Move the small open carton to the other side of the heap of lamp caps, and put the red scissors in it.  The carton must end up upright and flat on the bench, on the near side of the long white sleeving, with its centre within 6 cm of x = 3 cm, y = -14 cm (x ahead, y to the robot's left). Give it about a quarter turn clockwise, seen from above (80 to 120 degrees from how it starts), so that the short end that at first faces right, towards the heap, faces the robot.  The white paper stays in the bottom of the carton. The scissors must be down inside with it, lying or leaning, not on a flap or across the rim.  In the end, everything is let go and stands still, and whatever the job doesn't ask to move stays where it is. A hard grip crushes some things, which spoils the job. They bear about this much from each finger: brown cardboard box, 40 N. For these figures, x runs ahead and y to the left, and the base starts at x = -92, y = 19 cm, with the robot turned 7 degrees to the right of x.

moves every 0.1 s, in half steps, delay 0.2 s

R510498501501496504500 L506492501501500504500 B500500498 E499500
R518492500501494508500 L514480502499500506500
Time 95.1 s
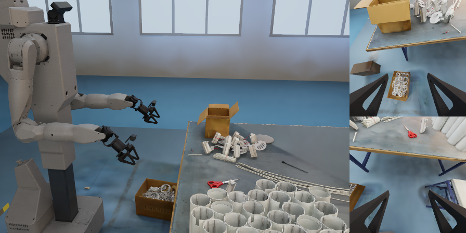C520 R450700628575563481488484402089e303666655 L473695769580560496485514402090e322666782 E500544

R536482497502490514489 L529462502497498510500
R550476497502486518489 L539446505496498513500
R560470494501482520484 L549432504496500515500
R565466489501482522490 L554426509498498514500
R550472485500488516494 L544440510499498510500
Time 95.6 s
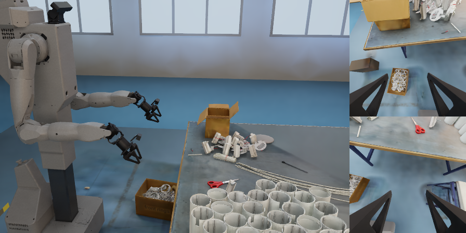C520 R456699630568573490500487401076e311665647 L476691768573568495484510402090e329665783 E500544

R548468485500486512490 L538442515500500516500e599394699
R528476496500492512490 L521462523502500516500e578406673
R529480494500492518494e567376293 L533452532503498522500e609388683
R535468493500490518500e581368275 L543446535503496522500e627384681
R545470492502480528490e615340257 L553434537501496524500e644374670
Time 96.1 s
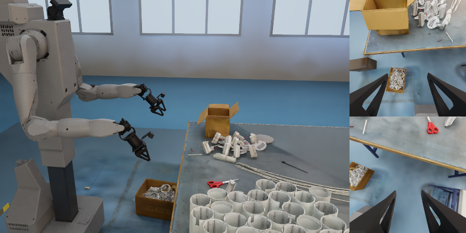C520 R467696630559581499513490401057e328655633 L483680766569572492483505402090e343656799 E500544

R555466458496482533490e641316269 L553430537502496528500e646364656
R555466440495484535494e650306294 L555428545503496526500e639362635
R545474431494488533500e632320327 L549434550505494522500e614378610
R539480430495490535493e629322351 L545438550504494518500e596394584
R538482424496490533493e622330375 L538446543504494516500e577412562
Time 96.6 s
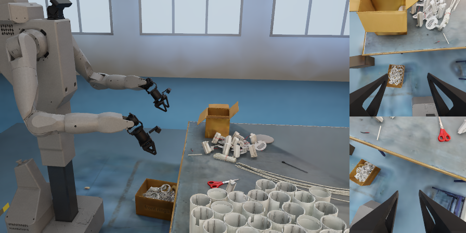C520 R475691639552585510526495404046e340640612 L490672765559580490482501402090e362639820 E500544

R538482422496492531500e615342396 L535454536503496510500e560430544
R536480421496494529500e604356415 L529462524501498506500e542450529
R540474422495496525500e596368431 L522472517
R535474429496498519500e579386443 L511486509
R532474439496498515500e569400456 L503498504501500504500e519472518
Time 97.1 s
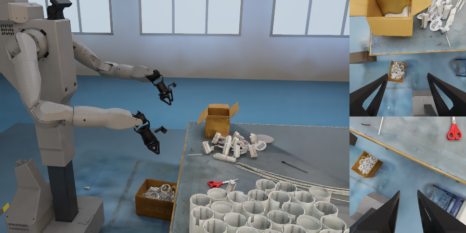C520 R478692637540591513533499406039e353625601 L497662771553584492484500401090e375624830 E500544

R534474449497498510500e560414468 L502498502501500506500e525462523
R535474459497498508500e554428481 L514482512501500504500
R531476474e543446488 L527466523
R526478486e526472495 L514484512e514476514
R516486496 Le510482513
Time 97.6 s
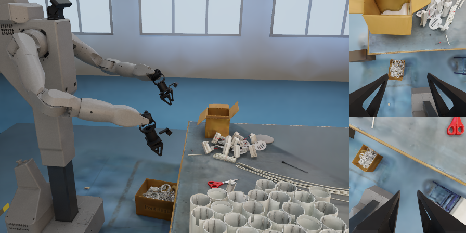C520 R481690631531594513535501406039e363612595 L497662770550586491484499401090e378619833 E500544

R504500503 L497504506
R497510504 L503498508
R499510504 L501500506
R501508504 L501502504
R499506504 L498504502
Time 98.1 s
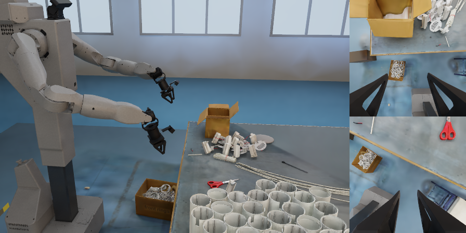C520 R484687628532594512534500406039e366608595 L498661771550586492484500401090e380616834 E500544

R499506504 L498504502
R500506502
R502504502
hold
hold
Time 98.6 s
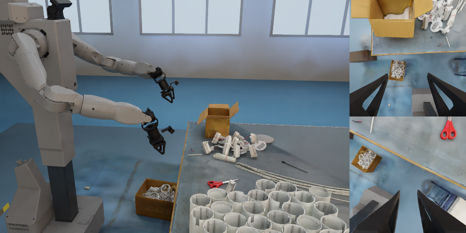C520 R484687629532594512535500406039e366608595 L498661771550586492484500401090e380616835 E500544

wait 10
L500504500
hold
hold
L500504500 B505499500
L500504500 B510499500
B515498500
B518498500
L500504500 B520498500
B520497500
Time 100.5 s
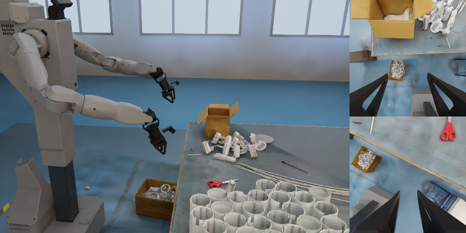C520 R486687629532594512535500406039e367608595 L500661771550586492484500401090e382616834 E500544

B520497500
B520497500
B520497500
B520497500
B520497500
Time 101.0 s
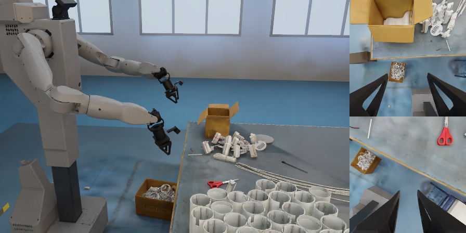C520 R492687627532594512535500406039e374608593 L506661770550586492484500401090e388616833 E500544

B520497500
B520497500
B520497500
B520497500
B520497500
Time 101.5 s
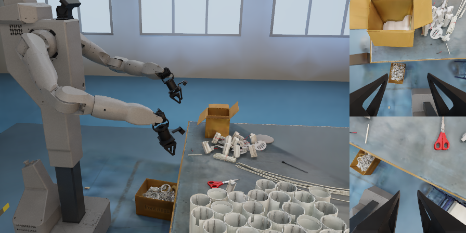C520 R499687626532594512535500406039e380608592 L513661768550586492484500401090e394616831 E500544

B520497500
L500504500 B520497500
B520497500
L500504500 B520497500
B520497500
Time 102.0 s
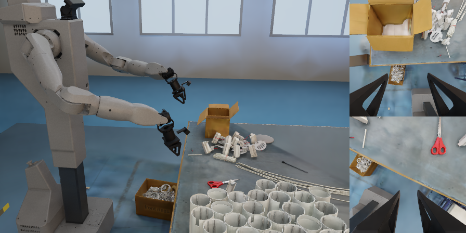C520 R504687625532594512535500406039e386608590 L518661767550586492484500401090e400616830 E500544

B520497500
B520497500
B520497500
B520497500
B520497500
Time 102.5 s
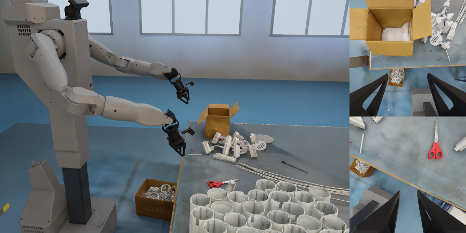C520 R510687623532594512535500406039e392608589 L524661766550586492484500401090e406616829 E500544

B520497500
B520497500
B520497500
L500504500 B521497500
B521497500
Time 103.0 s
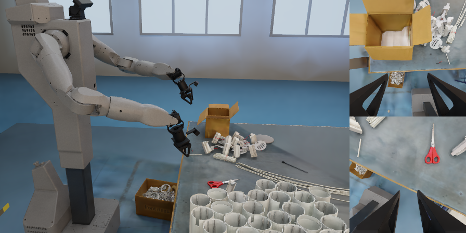C520 R516687622532594512535500406039e398608588 L530661764550586492484500401090e412616827 E500544

B521497500
B520497500
B520497500
B520497500
B520497500
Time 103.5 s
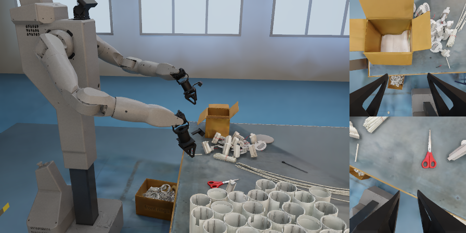C520 R523687620532594512535500406039e404608586 L537661763550586492484500401090e419616826 E500544

L500504500 B520498500
B520498500
L500504500 B520497500
L500504498 B520497500
B520497500
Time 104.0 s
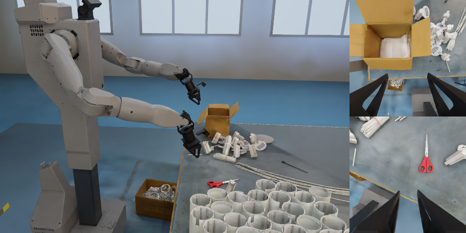C520 R529687619532594512535500406039e410608585 L543661761550586492484500401090e425616825 E500544

B520497500
L500504500 B520497500
B520497500
B520497500
B520497500
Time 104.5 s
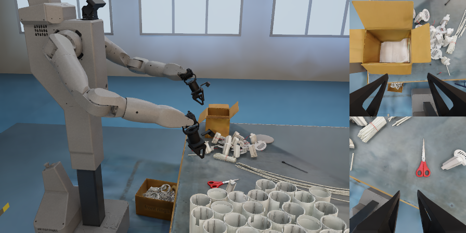C520 R535687618532594512535500406039e416608583 L549661760550586492484500401090e431616823 E500544

L500504498 B520497500
B520497500
L500504500 B520497500
B520497500
B520497500
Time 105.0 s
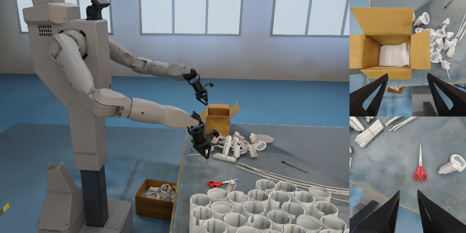C520 R541687616532594512535500406039e423608582 L555661759550586492484500401090e437616822 E500544

B520497500
L500504500 B520497500
B521497500
L500504500 B521497500
L500504500 B521497500
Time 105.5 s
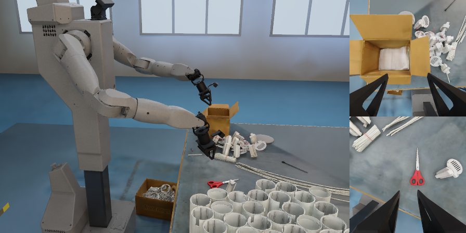C520 R547687615532594512535500406039e429608580 L561661757550586492484500401090e443616820 E500544

B520497500
B520497500
B520497500
B520497500
B520497500
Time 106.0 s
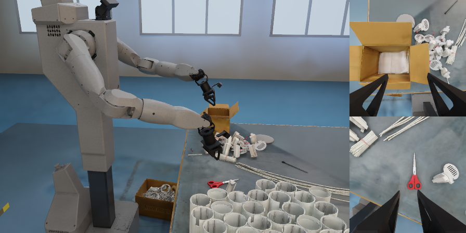C520 R554687613532594512535500406039e436608579 L568661755550586492484500401090e450616819 E500544

B520497500
B520497500
B515498500
L500504500 B510498500
B506499500
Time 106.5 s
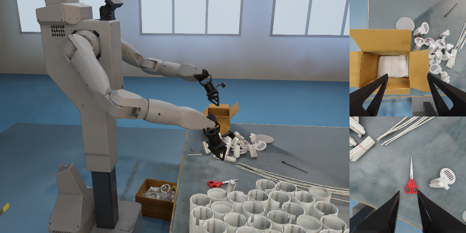C520 R560687612532594512535500406039e441608578 L574661754550586492484500401090e455616817 E500544

L500504498
L500504498
L500504500
L500504500
R504518499 L498518498
R510532499 L495532495
R516556498 L493550491
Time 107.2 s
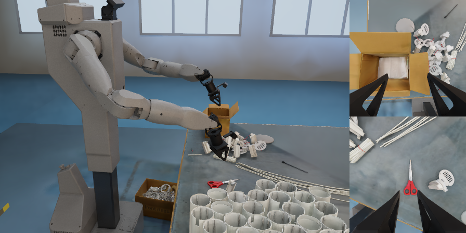C520 R562688611533594512535500406039e444609578 L575661754550586492484500401090e457616817 E500544

R518564500500498502500e533504532 L492560489e509488505
R514552502e532498526 L490554487e513480508
R516534502 L496538497
R522520501 L518508514501496496500
R514526498 L514514512
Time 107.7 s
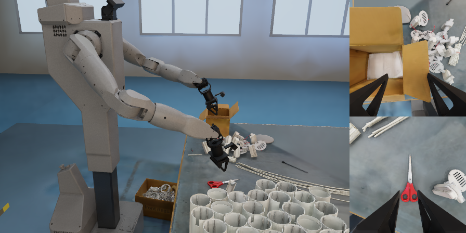C520 R562702611530595512536500407039e448610583 L571674749547588490482499402090e458615817 E500544

R506528501 L500524500e511486505
R501528504 L500522498e513482508
R499524504 L500516500
R498522502e509496505 L513502510
R498522500e511494505 L511504509
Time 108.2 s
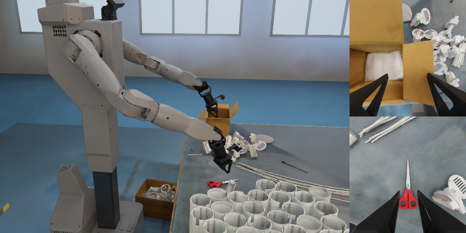C520 R566705610532594512535500406039e451611587 L571679749548588491483500401090e459613817 E500544

R502516500 L503514506e507490505
R510508501 L500516502e509488505
R508504501 L504506503
R503504504 L511494507
L505498507
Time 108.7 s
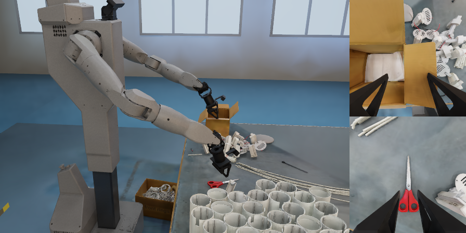C520 R565710610531594512535500407039e452611589 L572681750549587492483501401090e461611818 E500544

L503502506
L501502504
L501502504
L501502504
L500504502
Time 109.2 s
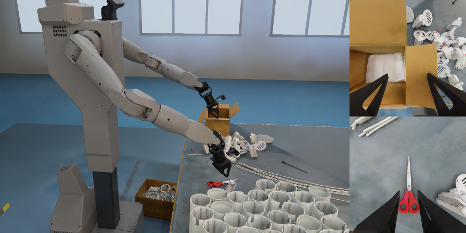C520 R565710610531594512536500407039e452611589 L573680751549587493484501401090e461611818 E500544

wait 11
R500504498
hold
hold
hold
R500504500
hold
R500510500 L500510500
R498514498 L502514500
R500516500 L500518502
R500516500 L500518502
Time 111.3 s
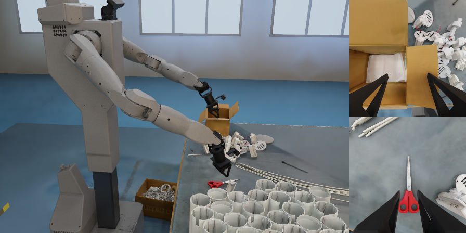C520 R566710610531594512535500406039e452611589 L573680751549587493484500401090e461611818 E500544

R500518500 L499520496e508496499
R498518502 L499520494e508494499
R496520501 L500518498
R496522501 L506512503
R496520499e504500503 L506512499
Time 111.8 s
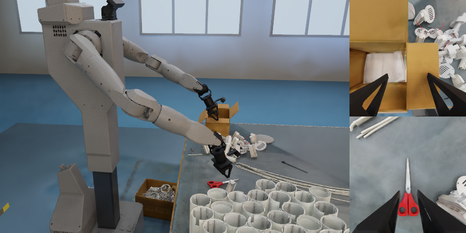C520 R567712610532594513535500406039e453611591 L573685752549587493484501401090e461610818 E500544

R496518501e504500503 L499516496500502498495
R500514502 L499520494500502498495
R506510501 L500520498
R504514499 L498522498500500502485
R500516500 L497522496500500502485e508498497
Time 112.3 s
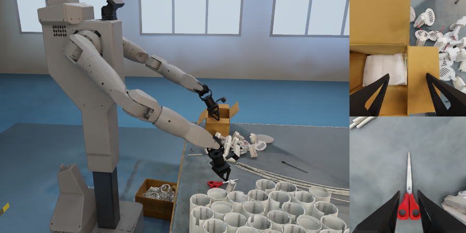C520 R565716610531594512535500406039e454612592 L575685752551586492484500401084e462610817 E500544

R500516500500498498500 L498522498500500502492e508498497
R498514500 L498520500502502502485
R498514500 L504514499500500498485
R496516499 L502516498500500500492
R496516501 L500518498500500500485
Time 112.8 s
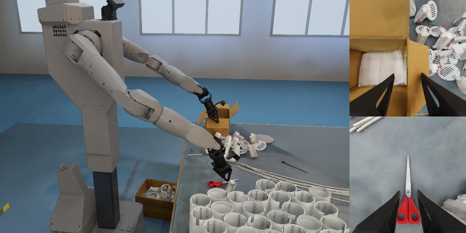C520 R567717610533594513536500407039e455613594 L574690752550586492484500401052e462611817 E500544

R496516503 L500520498500500500485
R496514501 L500520498502500500492
R498516500 L498516500502500500478
R498516500 L496512499500502502478
R498518500 L496510501500502502481
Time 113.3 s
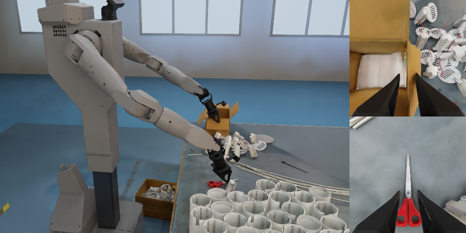C520 R567719610532594513536500407039e455614596 L575692751550586492485500401025e463611816 E500544

R496518503 L498508502502500500495
R496518501 L499508504
R496518501 L498508502
R496518501 L498508502
R496518501 L498506502
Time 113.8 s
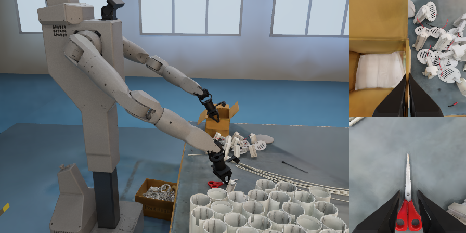C520 R567721610533594513536500407039e456614598 L574692751550586491484499401006e463611815 E500544

R500500500 L500500500500500500506
R500500500500500500500
hold
R497506496
R497506496
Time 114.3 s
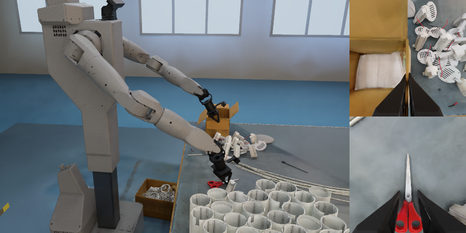C520 R567721611533594513536501407039e456615598 L575692751550586491484500401006e463611815 E500544

R498506498
R498504498
R500504498
R499504496
hold
hold
hold
hold
hold
R500504500
R500504500
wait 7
R500504500
R500504500
hold
hold
hold
hold
R500504500
L500504500
hold
R498504498
hold
R500506500
R500510498
R498512502 L500504500
R499514504
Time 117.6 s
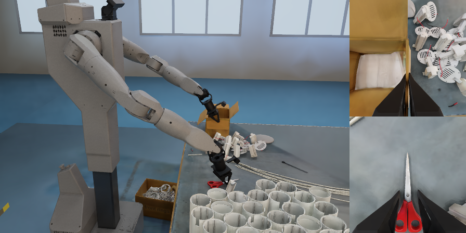C520 R567721610532594513536501407039e456615598 L574692751550586492484500401006e463611815 E500544

R497516506
R500500500
R500500500500500500500
hold
R500504498
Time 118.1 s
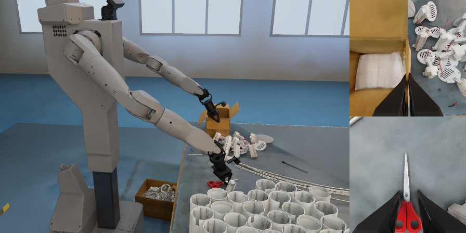C520 R567721610532594514535502407039e456615599 L575692751550586492484500401006e463611815 E500544

hold
R500504500500500500468
R500508500500500500468
R500508500500500500481
R500506498500500500494
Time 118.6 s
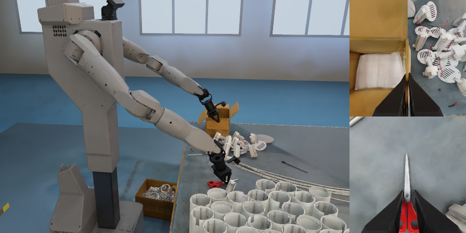C520 R567721610532594514535502407020e456615599 L575692751550586492484500401006e463611815 E500544

R500506502500500500494
R500506500500500500494
R500504500
R500506500
R500506502
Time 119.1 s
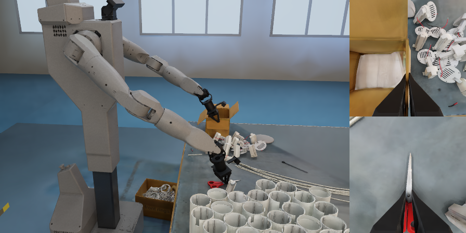C520 R567721609532594515535503406013e456615599 L575692751550586492484500401006e463611815 E500544

R500506502 L500504500
R500500500 L500504500
hold
R499502496
hold
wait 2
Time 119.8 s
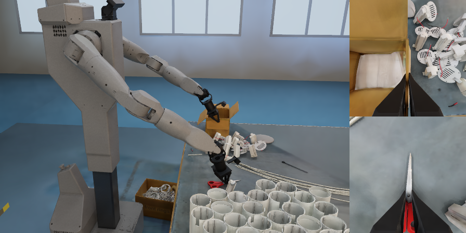C520 R567721609532594514535502406013e456615599 L575692751550586492484500401006e463611815 E500544

hold
L498504500
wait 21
R500490500 L500490500
R500474500 L500476500
R500464498 L500464502
R505452491 L505456509
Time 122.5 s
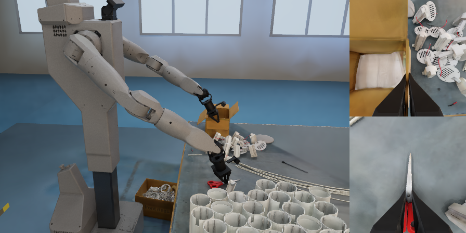C520 R566721610532594514536502407013e456614597 L573692750549586491484499401006e463611816 E500544

R507436489 L512436513
R505428493 L512424511
R503414494 L511410509
R503404492 L509402509
R503410494 L509408509
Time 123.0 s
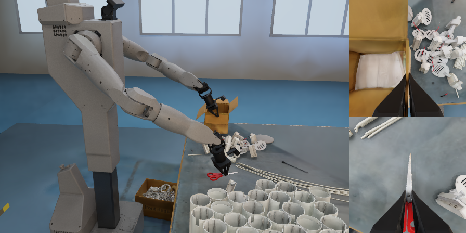C520 R566707610531594514536502407013e453608587 L572680750548587491483499401006e463607819 E500544

R505422491 L509420509
R503446494 L507446507
R500464498 L505462505e510470513
R500484498e503482490 L505480505e507476509
R500496502e505486495 L509482509
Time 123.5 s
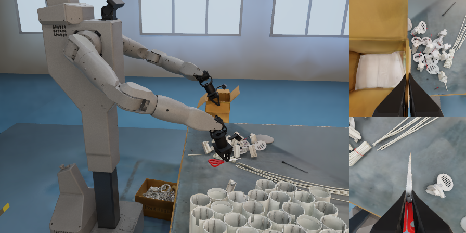C520 R567688609532594514536502407013e450600578 L573662750549587491483499401006e463601823 E500544

R506496497 L514486510
R510492499 L507496507
R506496499 L505496507
L505496507
L505498507
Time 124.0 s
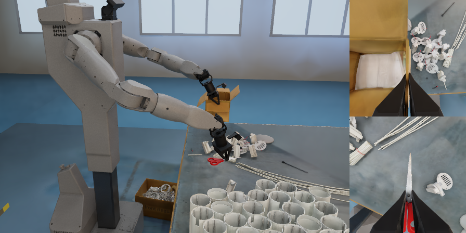C520 R566687609531594514535503407013e450598577 L573660750549587491483499401006e464598824 E500544

L505498503
hold
hold
hold
L500504500
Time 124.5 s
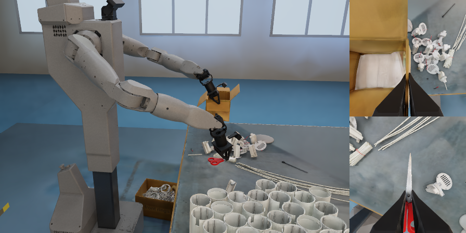C520 R566687609531594514535502407013e450598577 L574660751549587492484500401006e464598824 E500544

L500504500
L500504500
L500504500
L500504500
L500504500
L500504500
L500504500
L500504500
hold
L500504500
L500504500
L500504500
L500504500
R494496489 L494504487500504500500
R487488480502502498490 L489504475500508500500
R476474457501502494490 L477504453500516500500
R466466442501504492490 L467506438500522500500
R469480450e466470454 L475504451500516500500e514486498
R471480449501504496490e466468458 L474506445498518502500e518484496
R474468453501502494490 L478494438500520500500
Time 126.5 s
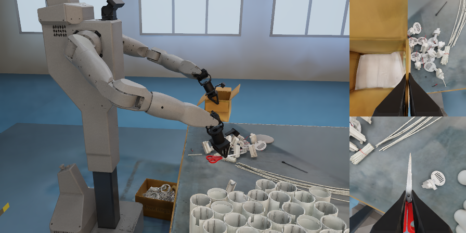C520 R562681603536592515535502406013e444595570 L570659745549586488475501403006e464598824 E500544

R473452453505502491490 L478486430499524496500
R478474457 L481496446500516498500
R476478455501502496490 L472506445498518502500
R470474458501502494490 L468510442500522502500e519488489
R463464455503500492490 L464506428500526500500e524484485
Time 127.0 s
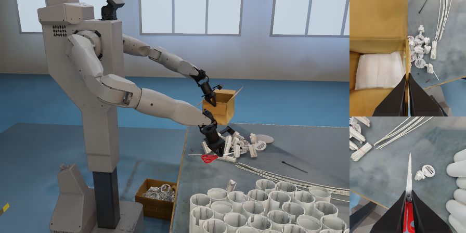C520 R555673591541590515532501405013e433588559 L564659730546586479459500409006e468596822 E500544

R474476455 L480494444500518498500
R475476451499504496490 L484488444500518498500
R471472453499504494490 L475496437500522500500
R465464454503502492490 L464504428500526500500e527486478
R476478461 L470506446498518502500e524478485
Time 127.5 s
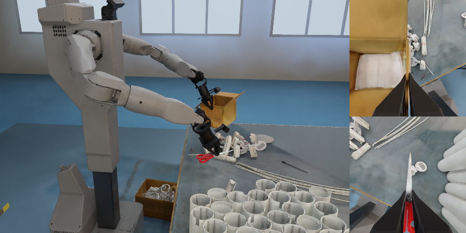C520 R549666582545588516531501405013e424584553 L559659719543586473445500416006e472593819 E500544

R481484462 L479496446500518500500
R480484468499500496490 L484486440499522496500
R478478471501500496490 L474494429499526496500
R480482472 L461504421498528502500
R484488472500502498490 L455510421500528502500e531492463
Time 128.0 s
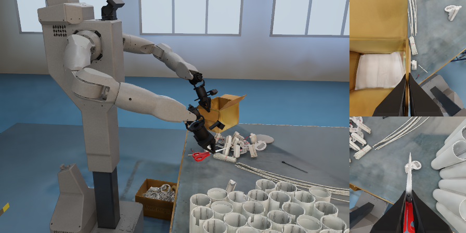C520 R544659575549585517531501405013e415580549 L553658705537586465431501428006e477590815 E500544

R489492479 L461504423500528500500e531488461
R493498491 L471492423500528498500
L471490423500528498500
R500504502 L467498424500526500500
R499504504 L466502426500526500500
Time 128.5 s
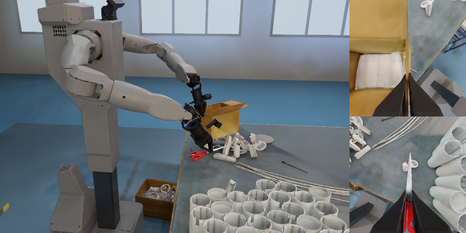C520 R541656569551585516530500404013e411578547 L542659688526586457415499447006e483588807 E500544

R498506502 L464506426500526500500
R500506500 L464504428500526500500
R500504500 L466502426500528500500
R500504500 L467498424500528498500e521512447
R500504500 L469498421500526498500e518518443
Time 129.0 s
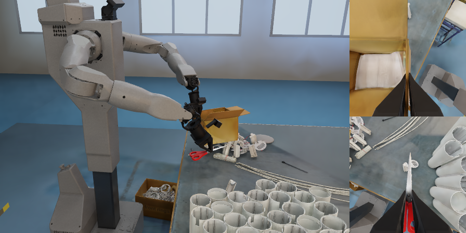C520 R541656570551585516530501405013e410578547 L534660672515587453406499467006e489587797 E500544

R500504498 L475504449498514500500
R500504500 L469510452500516502500
R500504500 L466512444500522502500
R500504500 L464510432502526500500
R500504500 L474496441498518500500e508516455
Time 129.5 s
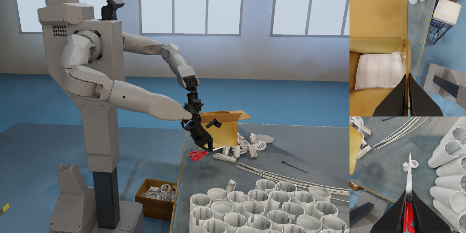C520 R541656570551585516530501405013e410578547 L528659658507586450401500485006e493588786 E500544

R500504500 L476496441498516498500e506522455
L470516442500518500500
R500504500 L467532452502518502500
R500504500 L464538444500518502500
R500504500 L468544442498518500500e495544446
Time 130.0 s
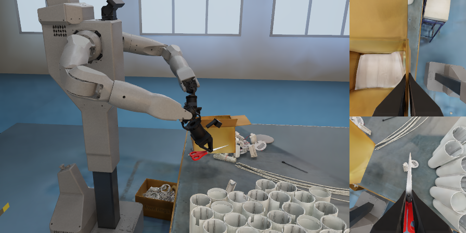C520 R541656570551585516530501405013e411578547 L523660645500587450400501501006e496589775 E500544

L482538458500512500500e490548459
R500504500 L480556474500506502500
R500504502 L478580489501506504500
R500504500 L487566494e480554485
L493562495e474562487
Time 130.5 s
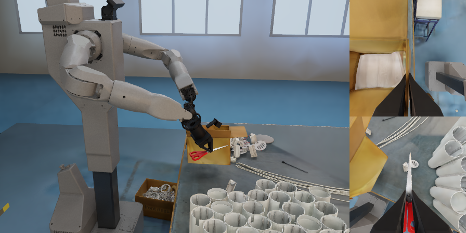C520 R541656570551585516530501405013e411578547 L518670635494586449401501513006e494596765 E500544

R500504500 L489562493
L485566496
R500504500 L492552497
L493538495e479544491
R500504500 L495530493e477546491
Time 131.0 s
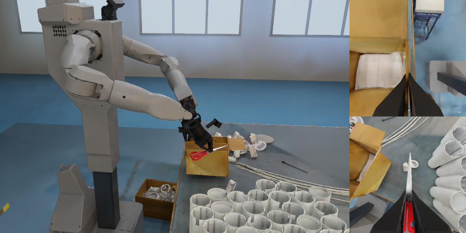C520 R541656570551585516530501405013e411578547 L517685636493586450401500513006e490606762 E500544

R500504502 L491528493
L480534499
L485526496
L489520495
L495516495e487526492
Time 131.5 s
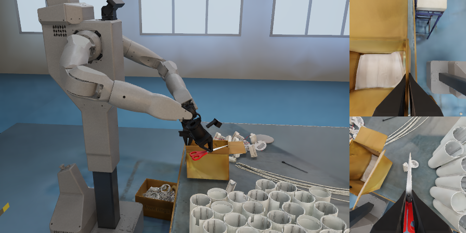C520 R541656570551585517530501405013e411578547 L517689636494586450401500513006e487611761 E500544

R498504500 L495518495e483528492
L493520495
L486520498
R500504498 L487510496
L489508495
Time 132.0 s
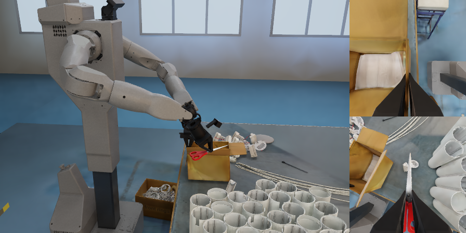C520 R541656570551585517530501405013e411578547 L518691635495586450401501512006e485614761 E500544

L487508494
L491506495
L493504495
L498504498
L500504502
L502504502
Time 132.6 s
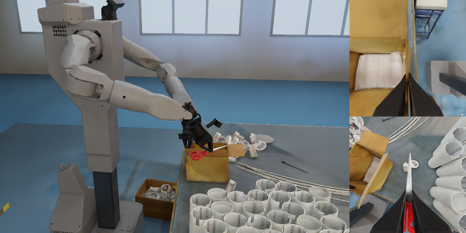C520 R541656570551585517530501405013e411578547 L517692635494586450401500513006e485615760 E500544

L502506502
L500504502
hold
L502504502
L502504502
L500504500
L500504500
L500504502
L500504500
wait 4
L500504500
hold
hold
L500504500500500500531
L500504500500500500531
L500504500500500500521
hold
hold
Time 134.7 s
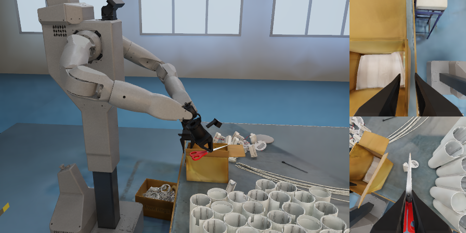C520 R541656570551585517530501405013e411578547 L517692635494586450401501513034e485615760 E500544

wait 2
L500488500
L500470500
L500446500
L506428503
L513442506
L511450525500494500500
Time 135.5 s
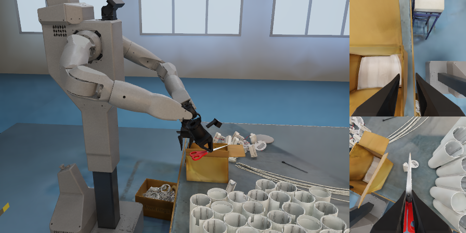C520 R541656570551585517530501405013e411578547 L515683634493586450401500514036e486613762 E500544

L503450540500490500500
L499452553500488500500
R501504508502502498490 L505472568498484500500
R500504518 L503490578498482500500
R502502526 L498508589498480500500
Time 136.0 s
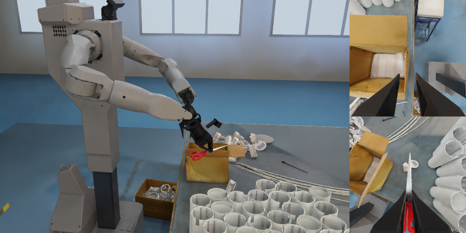C520 R541656570551585516530501405013e411578547 L517670639497585448400501507036e487609771 E500544

R499506520 L495514565500486502500e484498563
R502506528500502502490 L493514564501486504500e486492560
R504506544 L503496566498484498500
R504504562500502500490 L508484574495482497500
R502506546 L505504564500486500500
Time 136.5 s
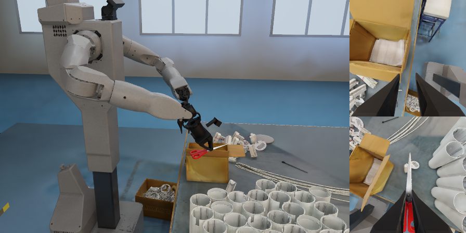C520 R542656574552584515527500404013e411578547 L516670655504584447400500493036e481610787 E500544

R499508551502502502490 L497516567500484502500
R500508561500504502490 L493510570498482502500e475486566
R502508572500504502490 L488500576496482503500e472478574
R503510564 L507500566500488498500
R502510562502500502490 L519492564499484494500
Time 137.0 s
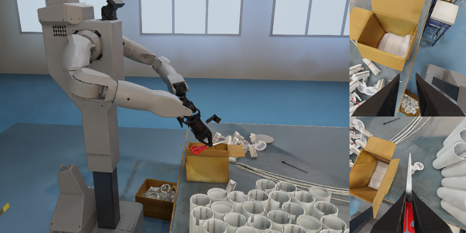C520 R542656587552584512523500403013e414580549 L513669672511583445402499478036e474610803 E500544

R503508566500504502490e528508510 L506498570498482498500
R502508576500506502490e532510514 L488500576496482503500e463478568
R505502564 L493512566500486502500e477472554
R511496565502500498490 L501506564500486500500
R507504568500504498490 L513488565495482497500
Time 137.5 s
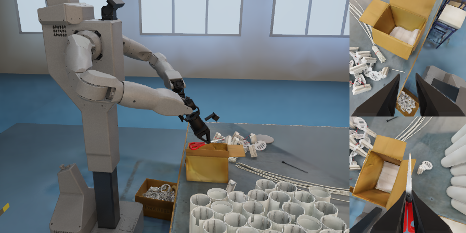C520 R542659601550586511520500402013e420583551 L516666686520581445406500466036e467606816 E500544

R504510578500506500490 L502488574496482499500
R501510564 L496508561500488500500
R501522564503500504490 L493514551500490502500
R504528558501504504490 L498504545498488500500e480478531
R504530562501504504490 L494502545498488500500e478474533
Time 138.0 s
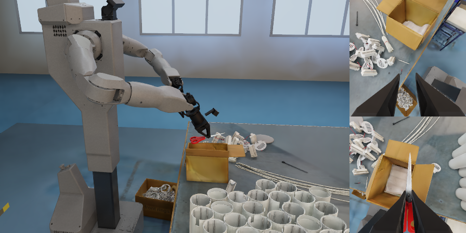C520 R543660617550586509517500402013e427587556 L518665701529580447412502453036e459600828 E500544

R501526552 L503500540500492500500
R501526538502502502490 L510496529500494498500
R502526528500504502490 L505498520
R503528524501504504490e522506515 L500500514500496500500
R501524526e522504513 L500500512
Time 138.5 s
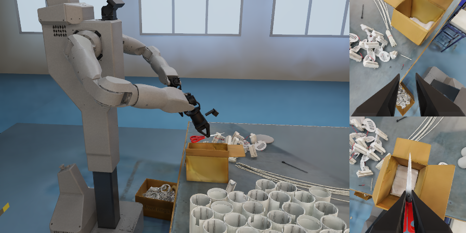C520 R544665627549587507514500401013e433591560 L517665708532579448415500448036e455597833 E500544

R505514524500500502490 L502500514
R510502513 L501502510
R507504509 L501502506
R503508510500502500490 Le504490503
R502512512 Le506488503
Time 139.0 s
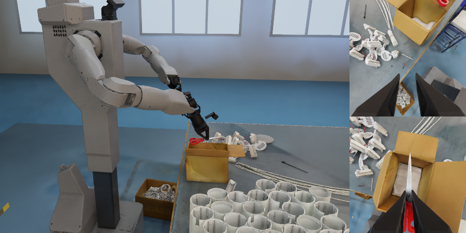C520 R544669631546588507514501401013e436592563 L517664710533579449416500446036e454596834 E500544

R502514516500502502490 L503500504
R502512512 L508494503
R501510508 L503502504
R500506502 L496508503
R500506500 L498504500
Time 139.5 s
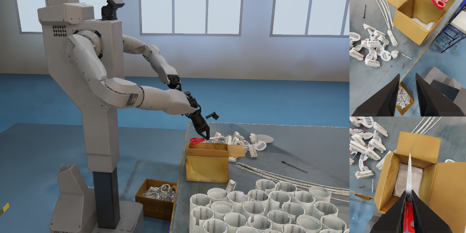C520 R544670633546588506512501401013e438593564 L517664710533579448416500446036e455595834 E500544

R500506500 L498506500
R500504500 L500504500
R500504500 L500504500
R500504500
R500504500 L500504500
R500504500 L500504500
R500504500 L500504500
R500504500
L500504500
L500504500
L500504500
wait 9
L500504500
hold
R500518502498500502490
R501532504499502506490
R501556508499502510490
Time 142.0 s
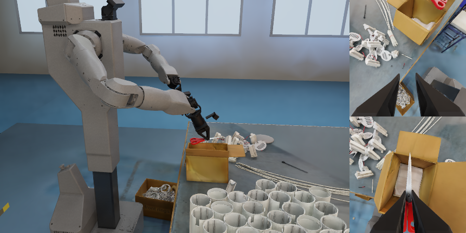C520 R545671633546589506512501401013e439594565 L517664710533579448415500447036e455594834 E500544

R500574512498500514490
R497586508496498517490
R497584508498498516490
R499556506499500510490
R500554502499500508490
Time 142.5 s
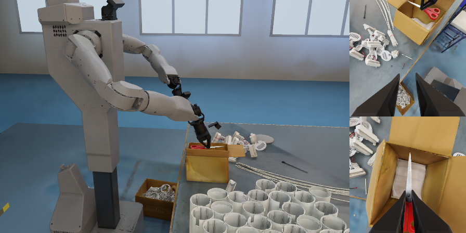C520 R545686634536593504511500401013e443599571 L517664710533579448415500447036e455594834 E500544

R498568500500500512490
R502554498497500508490
R499556504
R497558506500498502490
R500546500e499532520
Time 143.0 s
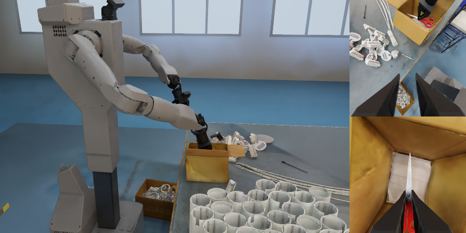C520 R546698634530595503510500401013e446603577 L517664710533579448415500447036e455594834 E500544

R496542499e494532517
R496542501
R496542501
R498526502
R500520502
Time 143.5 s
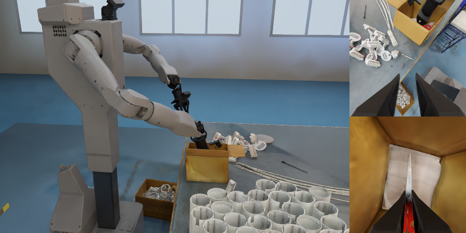C520 R545709634529596503510500401013e446609581 L517664710533579448415500447036e455594834 E500544

R502520500
R502520498
R500516500
R498516502
R500518500
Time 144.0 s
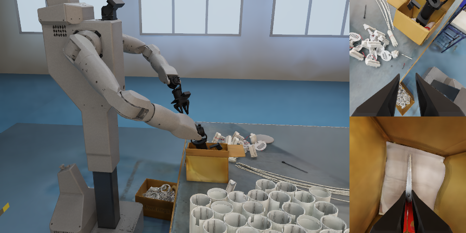C520 R545713634530595503510500401013e447611583 L517664710533579448415500447036e455594834 E500544

R500520500
R498516500e495518509
R498510500e495516505
R494510501
R496508499
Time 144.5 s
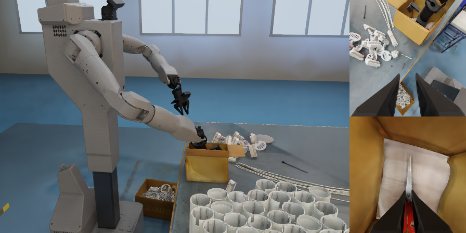C520 R546715634530595503510500401013e447612584 L517664710533579448415500447036e455594834 E500544

hold
hold
hold
hold
hold
hold
L498504500
hold
hold
L500504500
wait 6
L500504500
hold
hold
hold
hold
hold
R500502500500500502520
R500502500500500500520
R502502500500500500516
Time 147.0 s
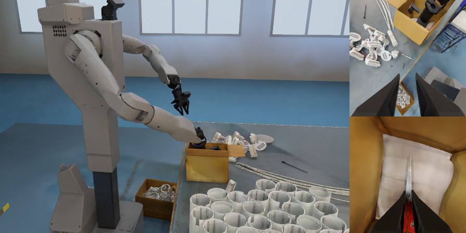C520 R544716634529596503511500401014e446613584 L517664710533579448415500447036e455594834 E500544

R500504500
R498504500
R500504500
R500504500
R500488500
R500474500
R500446500
R503426496
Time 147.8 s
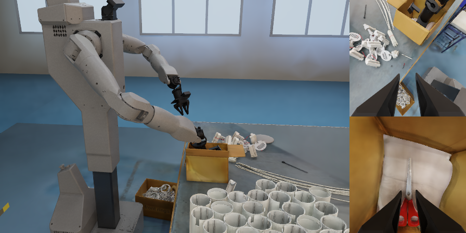C520 R544715635529596503511500401031e446612584 L517664710533579448415500447036e455594834 E500544

R503406492501500494500
R503392492503500492500
R499388492502500488500
R500386488502500482500
R489390493503500479500
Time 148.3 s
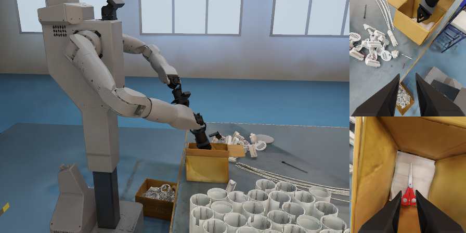C520 R545694636532595504511501401031e443605575 L517664710533579448415500447036e455594834 E500544

R477396493503498477500
R467414492501496480500
R464430491500496482500
R471452492500498488500
R479468493501498492500
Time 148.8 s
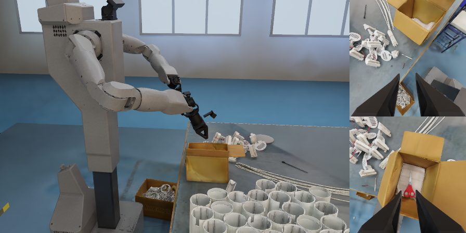C520 R541667636549587508514501401031e435596564 L517664710533579448415500447036e455594834 E500544

R489486495
R497496496
hold
hold
hold
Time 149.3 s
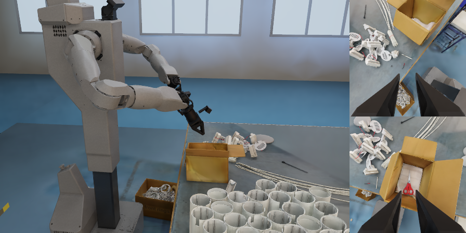C520 R537662634552585508515501401031e430594560 L517664710533579448415500447036e455594834 E500544

hold
hold
hold
hold
hold
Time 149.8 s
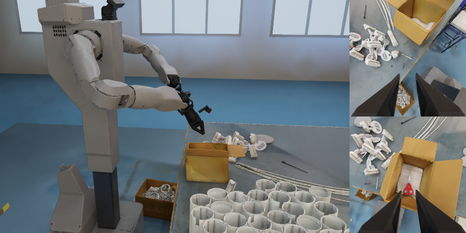C520 R537662635552585508515501401031e430594560 L517664710533579448415500447036e455594834 E500544

hold
hold
hold
hold
hold
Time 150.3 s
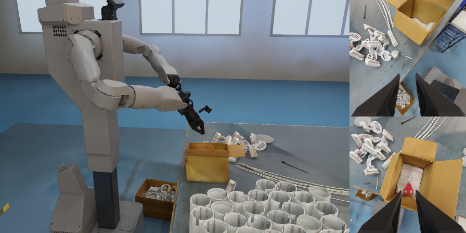C520 R537662635552585508515501401031e430594560 L517664710533579448415500447036e455594834 E500544

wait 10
R500504500
hold
hold
hold
R500504500
R500504500
R500504500
done
